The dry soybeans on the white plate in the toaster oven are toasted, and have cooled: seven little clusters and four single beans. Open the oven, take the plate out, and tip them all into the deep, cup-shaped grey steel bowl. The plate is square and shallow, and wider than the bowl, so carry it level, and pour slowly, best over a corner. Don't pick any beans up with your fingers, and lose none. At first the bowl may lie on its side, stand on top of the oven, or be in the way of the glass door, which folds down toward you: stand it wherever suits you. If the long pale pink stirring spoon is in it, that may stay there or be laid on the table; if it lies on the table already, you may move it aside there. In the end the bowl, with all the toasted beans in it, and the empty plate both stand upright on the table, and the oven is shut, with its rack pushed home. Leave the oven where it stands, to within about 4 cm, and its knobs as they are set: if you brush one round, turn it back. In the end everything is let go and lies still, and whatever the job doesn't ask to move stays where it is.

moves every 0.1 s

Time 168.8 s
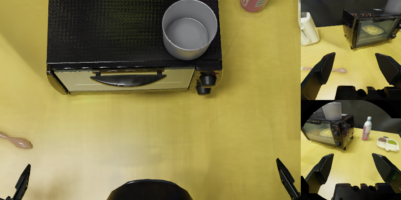C577 R569691272459525588591501542082e559694199 L430695268531524592595499468082e448704204

R495495511500497501460
R489491522500494501460
R481486536500491503471
R475483543500488504490
R472481549499487504500
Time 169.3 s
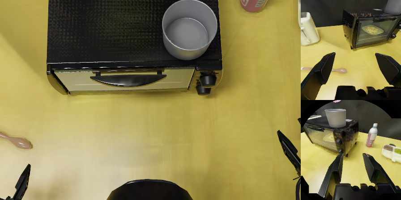C577 R562684286449523583585501552041e567693211 L430695268531524592595499468082e448704204

R472482550497487504500
R471484551495488503500
R471485551494489502500
R470487551493490500500
R470487551492490499500
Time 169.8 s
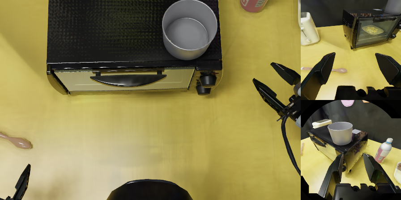C577 R548674308434525571574503567040e574685238 L430695268531524592595499468082e448704204

R470489549490492497500
R472491548488494494500
R474494544486498491500
R476496541484501489500
R478499533482504487500
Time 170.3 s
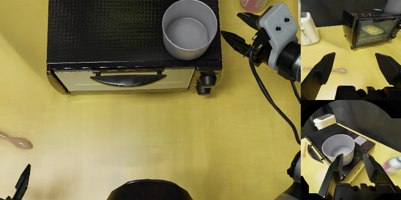C577 R532667327432541560568506573040e567667261 L430695268531524592595499468082e448704204

R480500528481506486500
R485503520481508486500
R490503514482509487500
R496503508486509489500
R498501506489508491500
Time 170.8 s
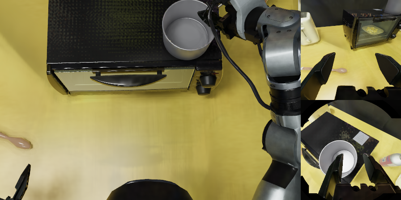C577 R524667334446566552575509565040e552651271 L430695268531524592595499468082e448704204

R501499503495505494500
R502497502499503497500
R503494501
R500491501
R499490501
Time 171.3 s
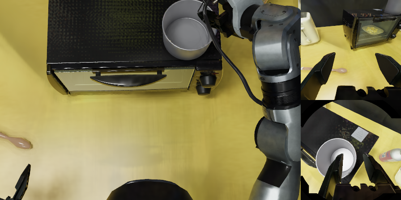C577 R525669334451570551578509562040e548648271 L430695268531524592595499468082e448704204

R499490501
R499491501
R499493500
R500497500
hold
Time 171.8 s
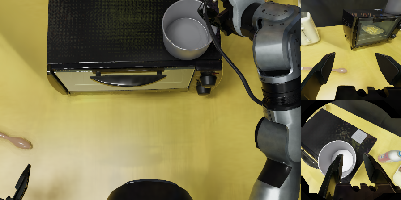C577 R525666335451569552578508563040e548648271 L430695268531524592595499468082e448704204

hold
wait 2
R500507504
R500514507
R498521510
R497524510
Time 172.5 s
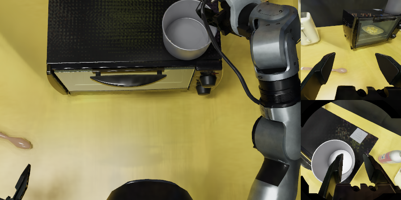C577 R524671337451570552578508563040e548650272 L430695268531524592595499468082e448704204

R495522509
R496518507
R497509504
R498504502
hold
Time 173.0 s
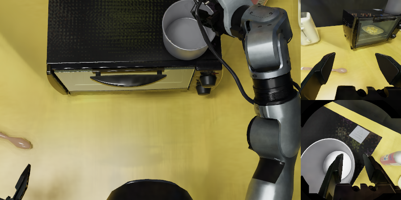C577 R523677339451569553578507562040e547653273 L430695268531524592595499468082e448704204

hold
hold
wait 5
R500500500499500500460 L500500500500500500468
R500500500499500500460 L500500500500500500468
R501499500500500499474 L500500500500500500480
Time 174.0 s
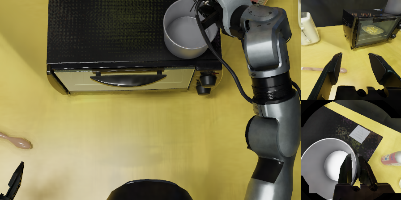C577 R523677339451570552578509562008e546653273 L430695268531524592595499468052e448704204

R500499500501500499492
R500498500501500499492
R500499500500500500492
hold
hold
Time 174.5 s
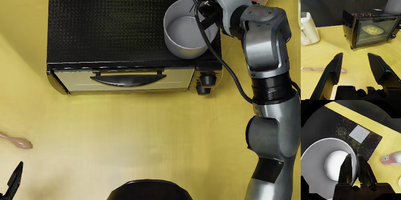C577 R523677339451570552578508562008e546653273 L430695268531524592595499468050e448704204

hold
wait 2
R500492500
R501484500
R513480495 L498504510498499507500
R526483490 L496509520496498515500e490494498
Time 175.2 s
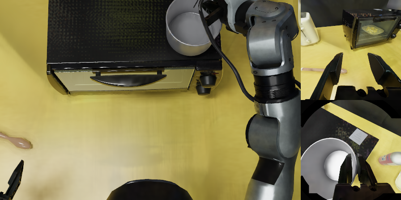C577 R526672338451569553578507562008e547650272 L430696270530526592595502469050e447704205

R543488483 L495514533494498526500e484493503
R549491478499498500492 L497517539493499531500
R554499474 L502516544495502535500
R551505473500496500492 L506515544495505537500
R546516473500496500492 L514511539499511537500
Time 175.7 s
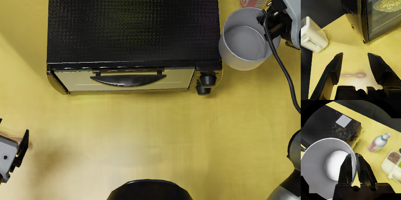C577 R551671330453571553579507561008e562651264 L430703287516546587584541464050e439701209

R541521473501495501492 L519508534503515536500
R530530475501495502492 L526504527508519532500
R525535477503495502492 L530499523512521531500
R514542481504495503492 L535494516517523527500
R509543484505496503492 L539490512520524525500
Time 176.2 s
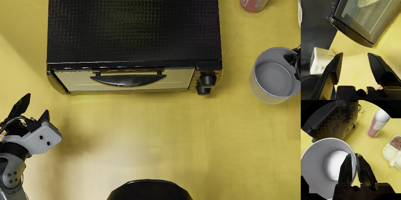C577 R566692318451573548576509564008e574662253 L441703298521542588544576453050e434698212

R501544487505497503492e511522476 L543487507523524522500
R500545490505498503492e507522479 L545485503525524520500
R495548491505498503492 L546484499527523517500
R494553492504499502492 L546483496528523514500
R495545495504500502492 L542485494526521510500
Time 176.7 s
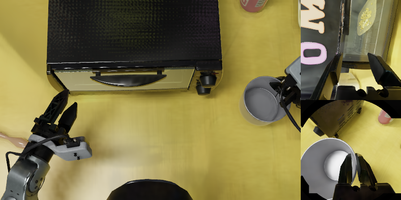C577 R565716312447571547574510567008e577674245 L460697299543517589509597477050e434698212

R497540498503500502492 L539485493524518507500
R504530499 L531488494519514505500
R506525497 L525490495515511504500
R506515497 L514495497509507503500
R505511498 L506497499505503502500
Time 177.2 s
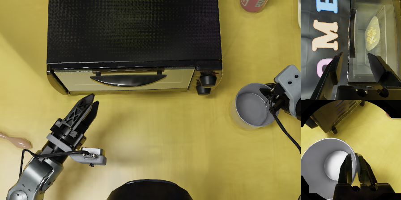C577 R564727312447569549573509568008e574680246 L471693298557501582501600498050e435699214

R505505498 L501498500
R504503498 L500498501
R503500499 L500498501
R503500499 L500498501
R503500498 L500498500
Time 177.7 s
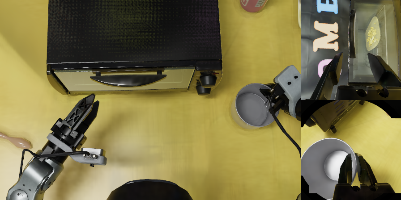C577 R564728312447569549573509568008e574681246 L472693298557501582500600499050e435700214

R503501498
R503500499
R502499500
R502500500
hold
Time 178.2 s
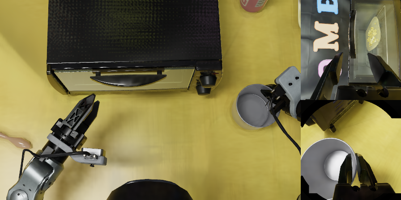C577 R565728312447570549574509567008e574681246 L472693298558500582500600500050e435700215

hold
hold
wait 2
R500500500500500500527 L502500504
R499499500501500500527 L504499509
R500500499500500500521 L508500514
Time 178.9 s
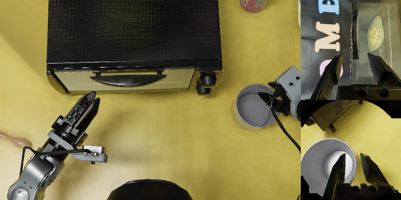C577 R565728312447569549574509567032e574681245 L473691299558499582500600502050e435700217

R499500499500500500505 L509503517
R502494498 L509504517
R503487497 L508504516
R505479494 L507504513
R504474493 L506504511
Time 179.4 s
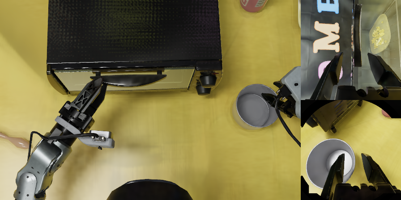C577 R567723310448570550574508567035e576678243 L476691306558499582500600501050e436702224

R493476490502493497500 L504504506
R481481488503486495500 L502504503
R464490486506477491500 L501503501
R454495485508471488500 L501502501
R448499485511468486500
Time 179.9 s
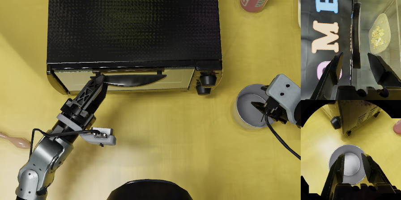C577 R555717305443572540554496584035e579674239 L476691307557500582500600500050e436703225

R448502485512468485500
R452502488513472488500
R458502490513476489500
R466501494511482491500
R471501495509485493500
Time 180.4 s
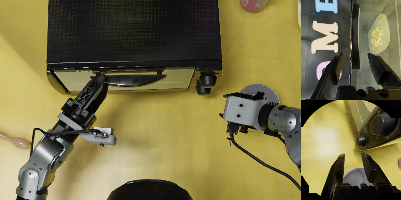C577 R537716300440574532518474595035e579674239 L476692307558500582500600500050e437703225

R484502497506492496500e497508502
R493502499503496498500e498507500
R499501501
R501499502
hold
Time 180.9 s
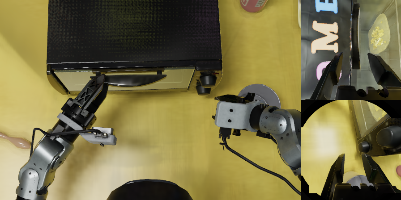C577 R533717299440574531512470595035e578676239 L476692307558500582500600500050e437703225

hold
hold
hold
hold
hold
hold
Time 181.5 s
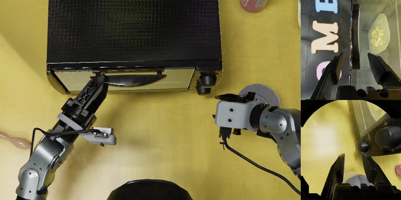C577 R534717299440574532512470594035e578676240 L476692307558500582500600500050e437703226

L500500500500500500460
L500500500500500500460
L500500500500500500473
L500501500499500500491
L500502500499500500491
L500501500499500500491
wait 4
L500503491503500500490
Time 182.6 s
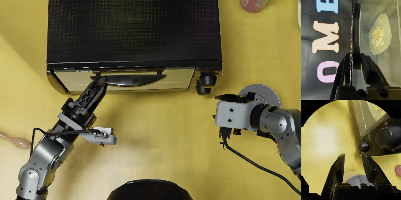C577 R534717299440574531512470595035e578676239 L476691307558499582500600501019e437703224

L500505483506501500490
L500508472510501501490
L500510466512501502490
L500515462514501502490
L500518462515501502490
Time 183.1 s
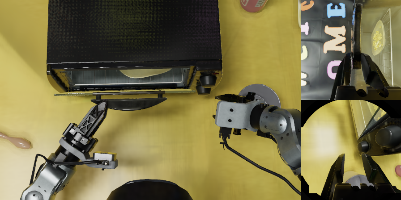C577 R534717299440574531512470595035e578676239 L477694295558484580502598518019e439703213

L500523464515500502490
L501526465514500502490
L501527470512500502490
L501527474510500502490
L501524479507500502490
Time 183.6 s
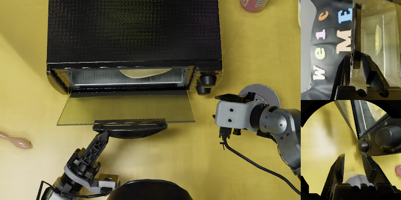C577 R534717299440574531512470595035e578676239 L477702282557467575500592540019e445702204

L501522482505500502490
L501516488
L501512493
L501509495496500501490
L501508496496500501490
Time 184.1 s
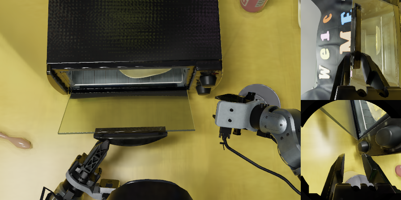C577 R534717299440574531512470595035e578676239 L477705279557464573499589545019e447702203

L501508496496500501490
L501507497496500501490
L501506498497500501490
L501505499
L500504499
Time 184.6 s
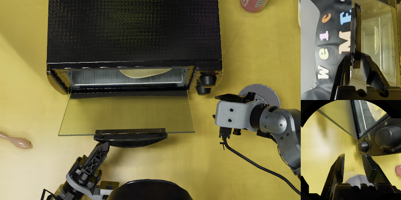C577 R534717299440574531512470595035e578676239 L477705279557465574499590544020e447702202

L500503500
L500503500
L500502501
L500502501
R500500500500500500485 L499500500493500502540
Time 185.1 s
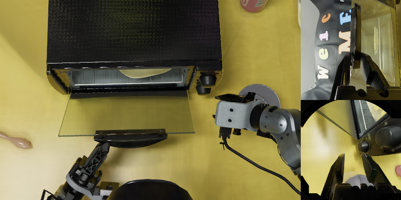C577 R534717299440574531512470595032e578676239 L477707278558467575498591541024e446701201

R500500500500500500485 L498498498487500505540
R500500500500500500491 L498505493482501505530
L497507490484500503510
L497523491483499503500
L496530493483499503500
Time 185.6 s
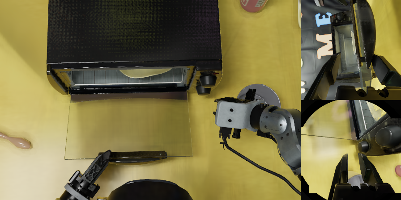C577 R534717299440574531512470595021e578676240 L476719274559503581485599507059e444696196

R488505496503495497500 L497525497488499501500
R477511492507489494500 L498522499491499500500
R459511497516486489500 L500511502496499498500
R448507504524487487500 L501504504499499497500
R443500516530493486500 L501498504501499497500
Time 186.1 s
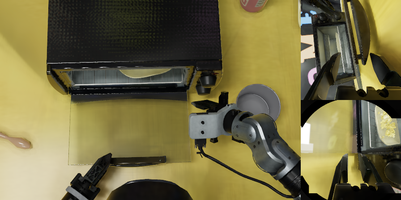C577 R519719299443572539496450587021e574681244 L475730272558518579481598491059e444697197

R446496523532498486500 L501493505503499496500
R455492527531503487500 L501491505504499496500
R463491527528505488500 L501491505504499496500
R474492522522506490500 L501491504504499497500
R481493519518505491500 L501491504504499497500
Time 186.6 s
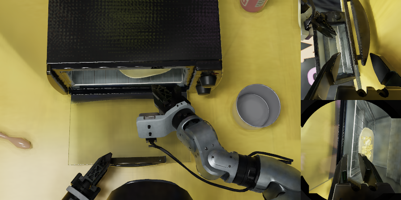C577 R499715308454558567489421561021e560690255 L476730273558518580482598491059e444697197

R492496511511504494500 L501491504503500497500
R496497505506501497500 L501492503503500497500
R499498502503500498500 L500495502
R497497501 L500497501
R497497500
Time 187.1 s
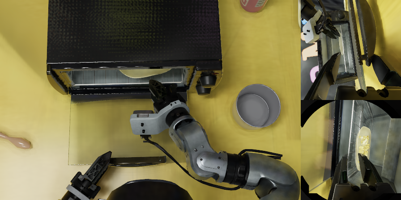C577 R498715311458556572487418556021e556690257 L476728274558514580484599494059e444697197

R497497500
R497497500
R497497500
R498498499
hold
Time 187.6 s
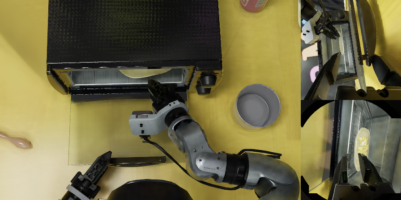C577 R498714310458555572487417555021e556690257 L476728274558514580484599494059e444697197

hold
hold
hold
R501500505
R502500509500501501500
R503501515
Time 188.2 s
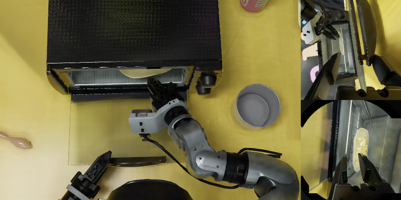C577 R497713312457554573487417554021e556690258 L476728274558514580484599494059e444697197

R503503518
R501504517
R500506516
R500505513
R501504511
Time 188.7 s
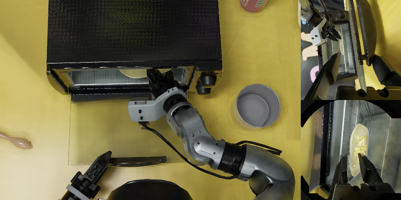C577 R497715318458554573487417554021e554689259 L476728274558514580484599494059e444697197

R501503508
R501502507
R501501504
R501501503
R501500502
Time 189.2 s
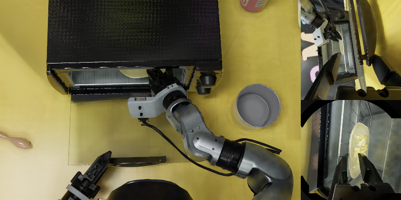C577 R497716320458554573487417554021e553689260 L476728274558514580484599494059e444697197

R501500502
hold
R501500502
R501499501
hold
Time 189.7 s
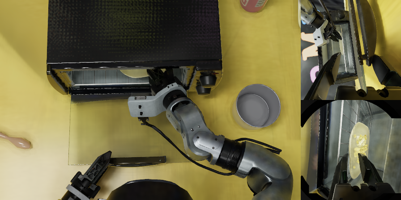C577 R497716320458554572488417555021e553689260 L476728274558514580484599494059e444697197

hold
hold
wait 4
R500500500500500500479
R500500500500500500479
R500500501500500500491
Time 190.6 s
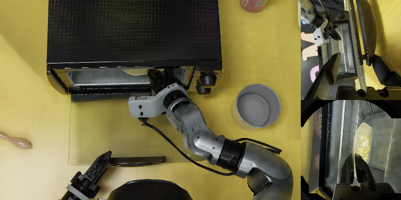C577 R497716320458556572488418556004e553689260 L476728274558514580484599494059e444697197

R500497502
R500498502
R500498501
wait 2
R500497498
R500496496
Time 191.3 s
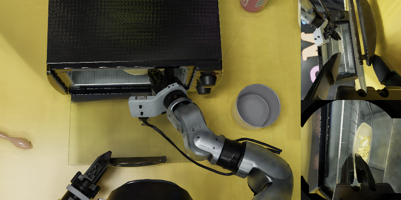C577 R497716320458556572488418556004e554689260 L476728274558514580484599494059e444697197

R500495488501499500497
R500494482501497500497
R499496471501494499497
R497499463500491499497
R494502454500487499497
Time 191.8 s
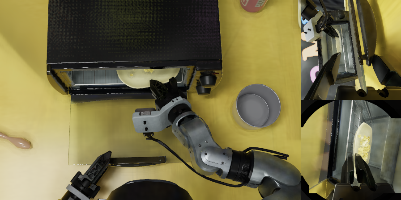C577 R498714310454555570484418554004e559689256 L476728274558514580484599494059e444697197

R491500450500485500497
R486500445500482500497
R481499442500479501497
R478500441500477501497
R475501441499476501497
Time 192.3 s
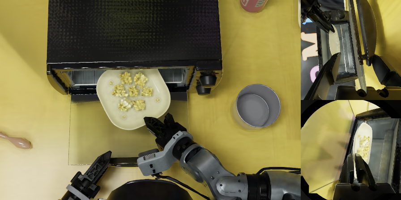C577 R494713289437554556471417547004e567687249 L476728274558514580484599494059e444697197

R488503449498480501497
R503505456498484500497
R527509467497492500497e530476466
R537508471496496502497e531465461
R545506477495500502497
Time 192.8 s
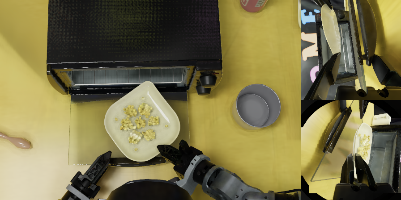C577 R504716276432556547462418543004e577677239 L476728274558514580484599494059e444697197

R545502480496502504497
R543502479495505505497
R546504480494508504497
R542503484495509503497
R539504485495510503497
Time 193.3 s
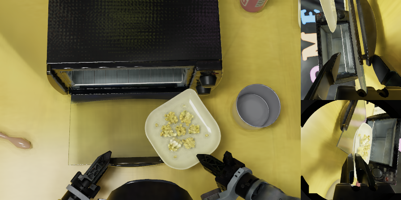C577 R524715271434554551468417546004e582657231 L476728274558514580484599494059e444697197

R531504487495510503497
R528507487493509501497
R518506490494506501497
R511508491494504500497
R506508492495504500497
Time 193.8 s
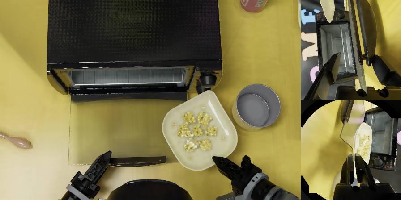C577 R531715270435553555473417548004e581651230 L476728274558514580484599494059e444697197

R506508492495504499497
R506508492495503499497
R504507492494503500497
R504506494495502500497
R504505496497502499497
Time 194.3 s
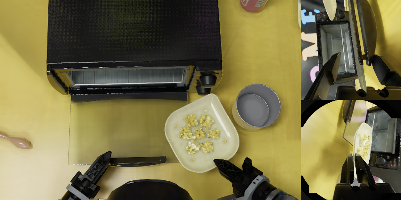C577 R532716269437555554474419552004e581651230 L476728274558514580484599494059e444697197

R503503497
R502502499
hold
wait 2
R511498498500504501497
R522496497499509501497
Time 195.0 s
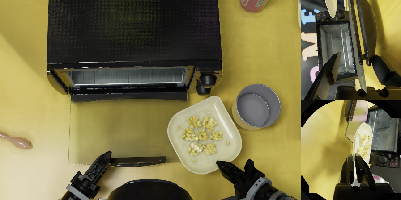C577 R535717268439556556475420554004e580650230 L476728274558514580484599494059e444697197

R536494495498515501497 L500493500501499499500
R541493495498519501497 L499486500502499498500
R536493496496517503497 L498473503504497496500
R528492498495513504497 L499462506507496494500
R516491500492507506497 L499451513510495492500
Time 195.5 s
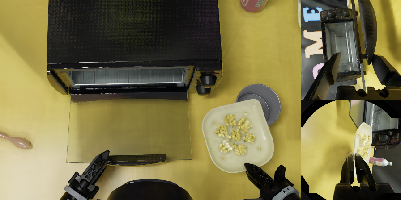C577 R549714267450558564489422562004e578642230 L475721274556510582487599496060e444695195

R509490501490504507497 L499443519512494491500
R504490502489501507497 L498442526513493490500
R503491503490501507497 L498444531513493490500
R504492504492501506497 L498451538513493490500
R504492505493501505497 L497456542512493490500
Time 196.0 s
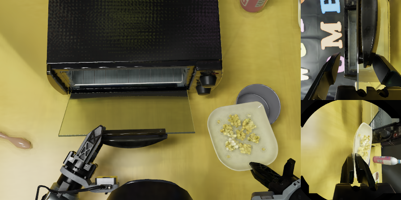C577 R550710267445562556497432573004e575638230 L474699287548489587498599514060e445700201

R505491505493501505497 L496467543511493490500
R504491505493500505497 L496476542510493491500
R505492506493501505497 L497490536507494493500
R505492507494501504497 L498496531506495494500
R505492507494501504497 L497502512504497497500
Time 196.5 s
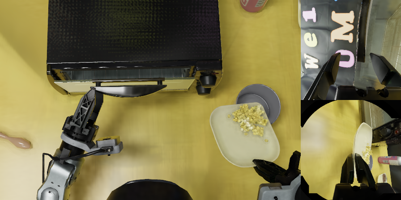C577 R551708268441565548502441581004e575638231 L472689303539470587507595529060e447707214

R505492507495501504497 L496505497503498499500
R505492507495501504497 L491506480499498498500
R504492507495501504497 L488505472497498497500
R504492508495501504497 L476503477488495490500
R504492508495501505497 L467502488480493483500
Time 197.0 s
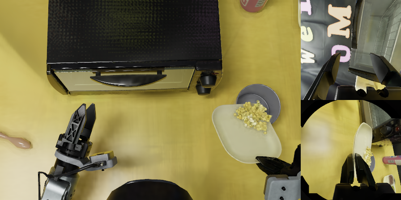C577 R552706270437566541505450587004e575638231 L466695295532477592513597519060e447704206

R504492508495501505497 L459504496473490477500
R505492508495501504497 L456506498470489475500
R505492509496500504497 L454508499469489475500
R504492509496500504497 L454509499468489475500
R504491510497501504497 L454510498468489475500
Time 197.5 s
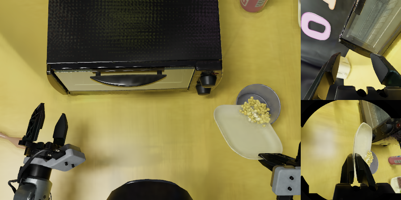C577 R553705271433566534507460591004e577641231 L447699293515513598548586482060e444700201

R505490510497501504497 L455510497468489476500
R505490510497501504497 L460509497471490479500
R505490510496501504497 L464509496474490481500
R505490510496501504497 L470508496480491485500
R505490510497501504497 L474507496484493488500
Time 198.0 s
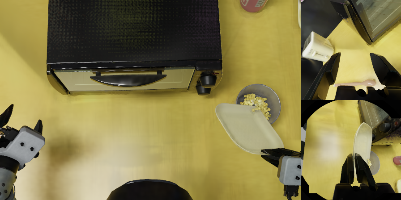C577 R554702273429565528510469595004e578643231 L433703292513545589572557461060e436698208

R506490511497501503497 L482505498490495493500
R506490510497501503497 L489502499495496496500
R506490511496501504497 L494500500
R506490512496501504497 L495499500
R507490512496501504497 L496498501
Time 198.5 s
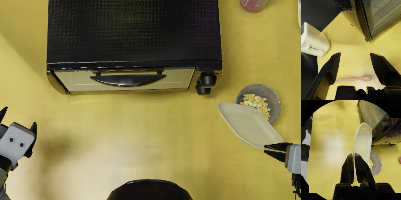C577 R555701275425563522511480597004e579646231 L431705291513550586577549460060e434697210

R507489512496501503497 L496498501
R507489512496501504497 L496498501
R507489513496501504497 L497499500
R508489513496501504497 L498499500
R509489513495502504497
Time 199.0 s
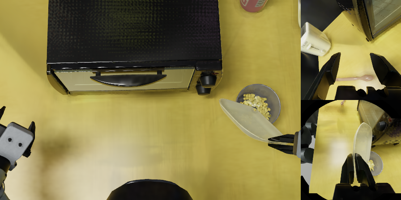C577 R557699278421560515511491599004e580650231 L430704291512550586577550461060e434697210

R508489512496502504497
R508490511496502503497
R507490509498501502497
R506491508499501502497
R504492506
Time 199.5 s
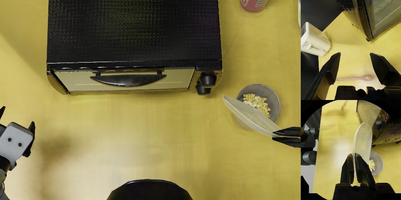C577 R558697280419557511513499599004e581654233 L430704291512550586577550461060e434697210

R503493505
R503493505
R503493505
R502493505
R501495504
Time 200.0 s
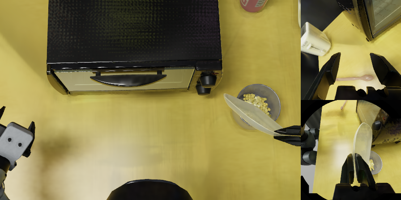C577 R559696281419557511513499599004e581655233 L430704291512550586577550461060e434697210

R501496503
R501497502
hold
hold
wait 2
R496498498505496496497
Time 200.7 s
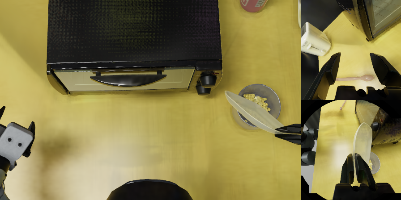C577 R559695282419557513513496599004e581654233 L430704291512550586577550461060e434697210

R491497496511492493497
R485499492518487489497
R481504489522484488497
R480509487523483488497
R480514486523483490497
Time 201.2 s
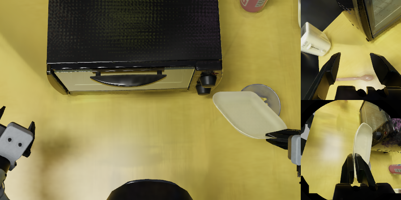C577 R554695279426565518494467594004e579647232 L430704291512550586577550461060e434697210

R482518485520485492497
R485520484518486493497
R487524483516488494497
R488526483515488494497
R488531482515488495497
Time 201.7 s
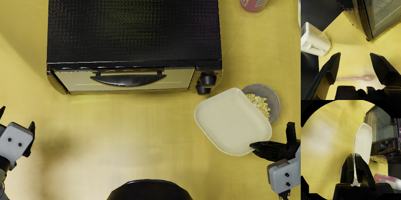C577 R547702275428565525474442577004e579646231 L430704291512550586577550461060e434697210

R488534483516488495497
R487541482518487495497
R486546481520486495497
R485552480521486496497
R485554481522486497497
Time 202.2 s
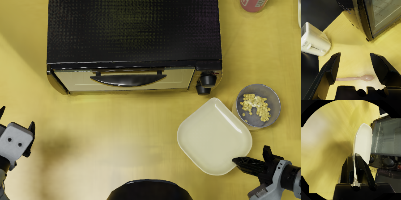C577 R541719268426559531460424551004e581655230 L430704291512550586577550461060e434697210

R489548485516489498497
R494541488510492498497
R500530491503496498497e498529493
R499523492e498522494
R499515494
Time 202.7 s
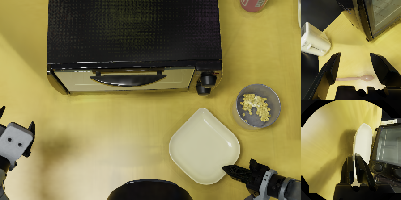C577 R539733266424556533456419539004e582670228 L430704291512550586577550461060e434697210

R498512496
R497510494
R496508493
R496506492
R495504493
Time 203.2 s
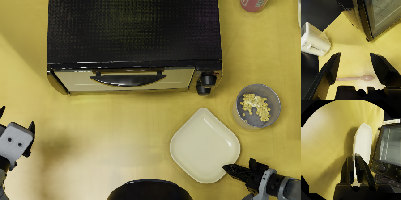C577 R540736267425557533455419539004e581672228 L430704291512550586577550461060e434697210

R495503493
R495502493
R495502493
R495502493
R496501494
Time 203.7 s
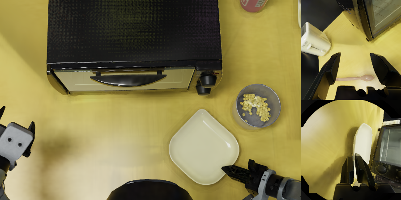C577 R540737266424557532455419538004e581673228 L430704291512550586577550461060e434697210

R497501496
R497500498
hold
hold
hold
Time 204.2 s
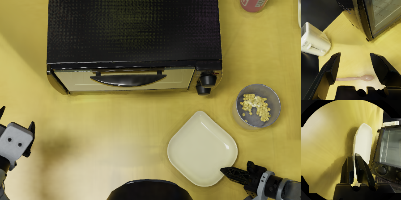C577 R539737265424557531456419538004e581673228 L430704291512550586577550461060e434697210

hold
R500500500500500500514
R500500500500500500512
R501501500500500500509
hold
R502501499
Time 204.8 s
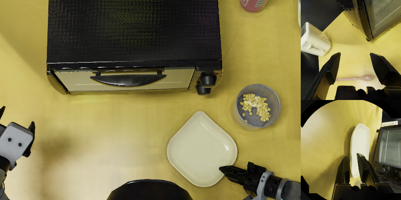C577 R538736265423556532457418538015e581673228 L430704291512550586577550461060e434697210

hold
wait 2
R503499498
R505497497
R509493496
R510490496
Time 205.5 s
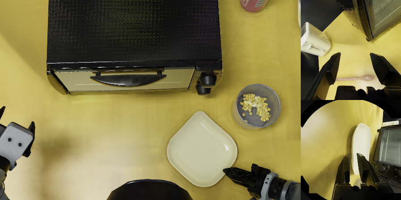C577 R541735264424557531456419539015e582670227 L430704291512550586577550461060e434697210

R512485495
R514480495501500500500
R514473495499500497500
R512466496498500495500
R508464499498501495500
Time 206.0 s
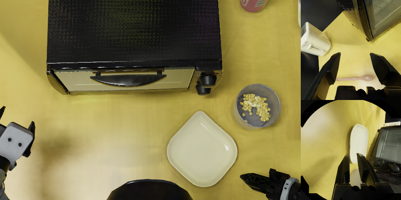C577 R549726260428563528449424540015e582657228 L430704291512550586577550461060e434697210

R505467501499502495500
R502474502500502497500
R502479502500502498500
R500488502
R500495501
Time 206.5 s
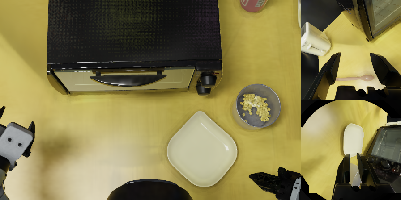C577 R551716260432568528445427541015e578643232 L430704291512550586577550461060e434697210

hold
hold
hold
hold
hold
hold
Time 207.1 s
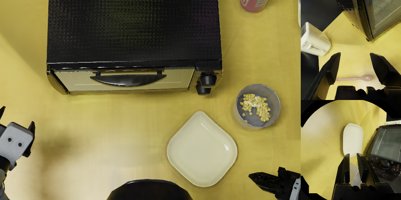C577 R551716260432567529446427542015e578643232 L430704291512550586577550461060e434697210

hold
hold
hold
hold
hold
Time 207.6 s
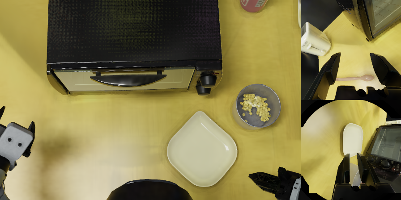C577 R551716260432567529446427542015e578643232 L430704291512550586577550461060e434697210

hold
hold
hold
hold
hold
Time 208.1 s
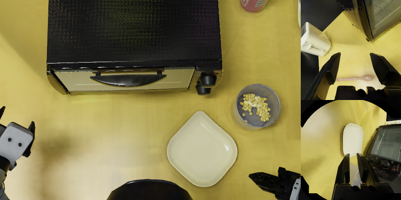C577 R551716260432567529446427542015e578643232 L430704291512550586577550461060e434697210

done
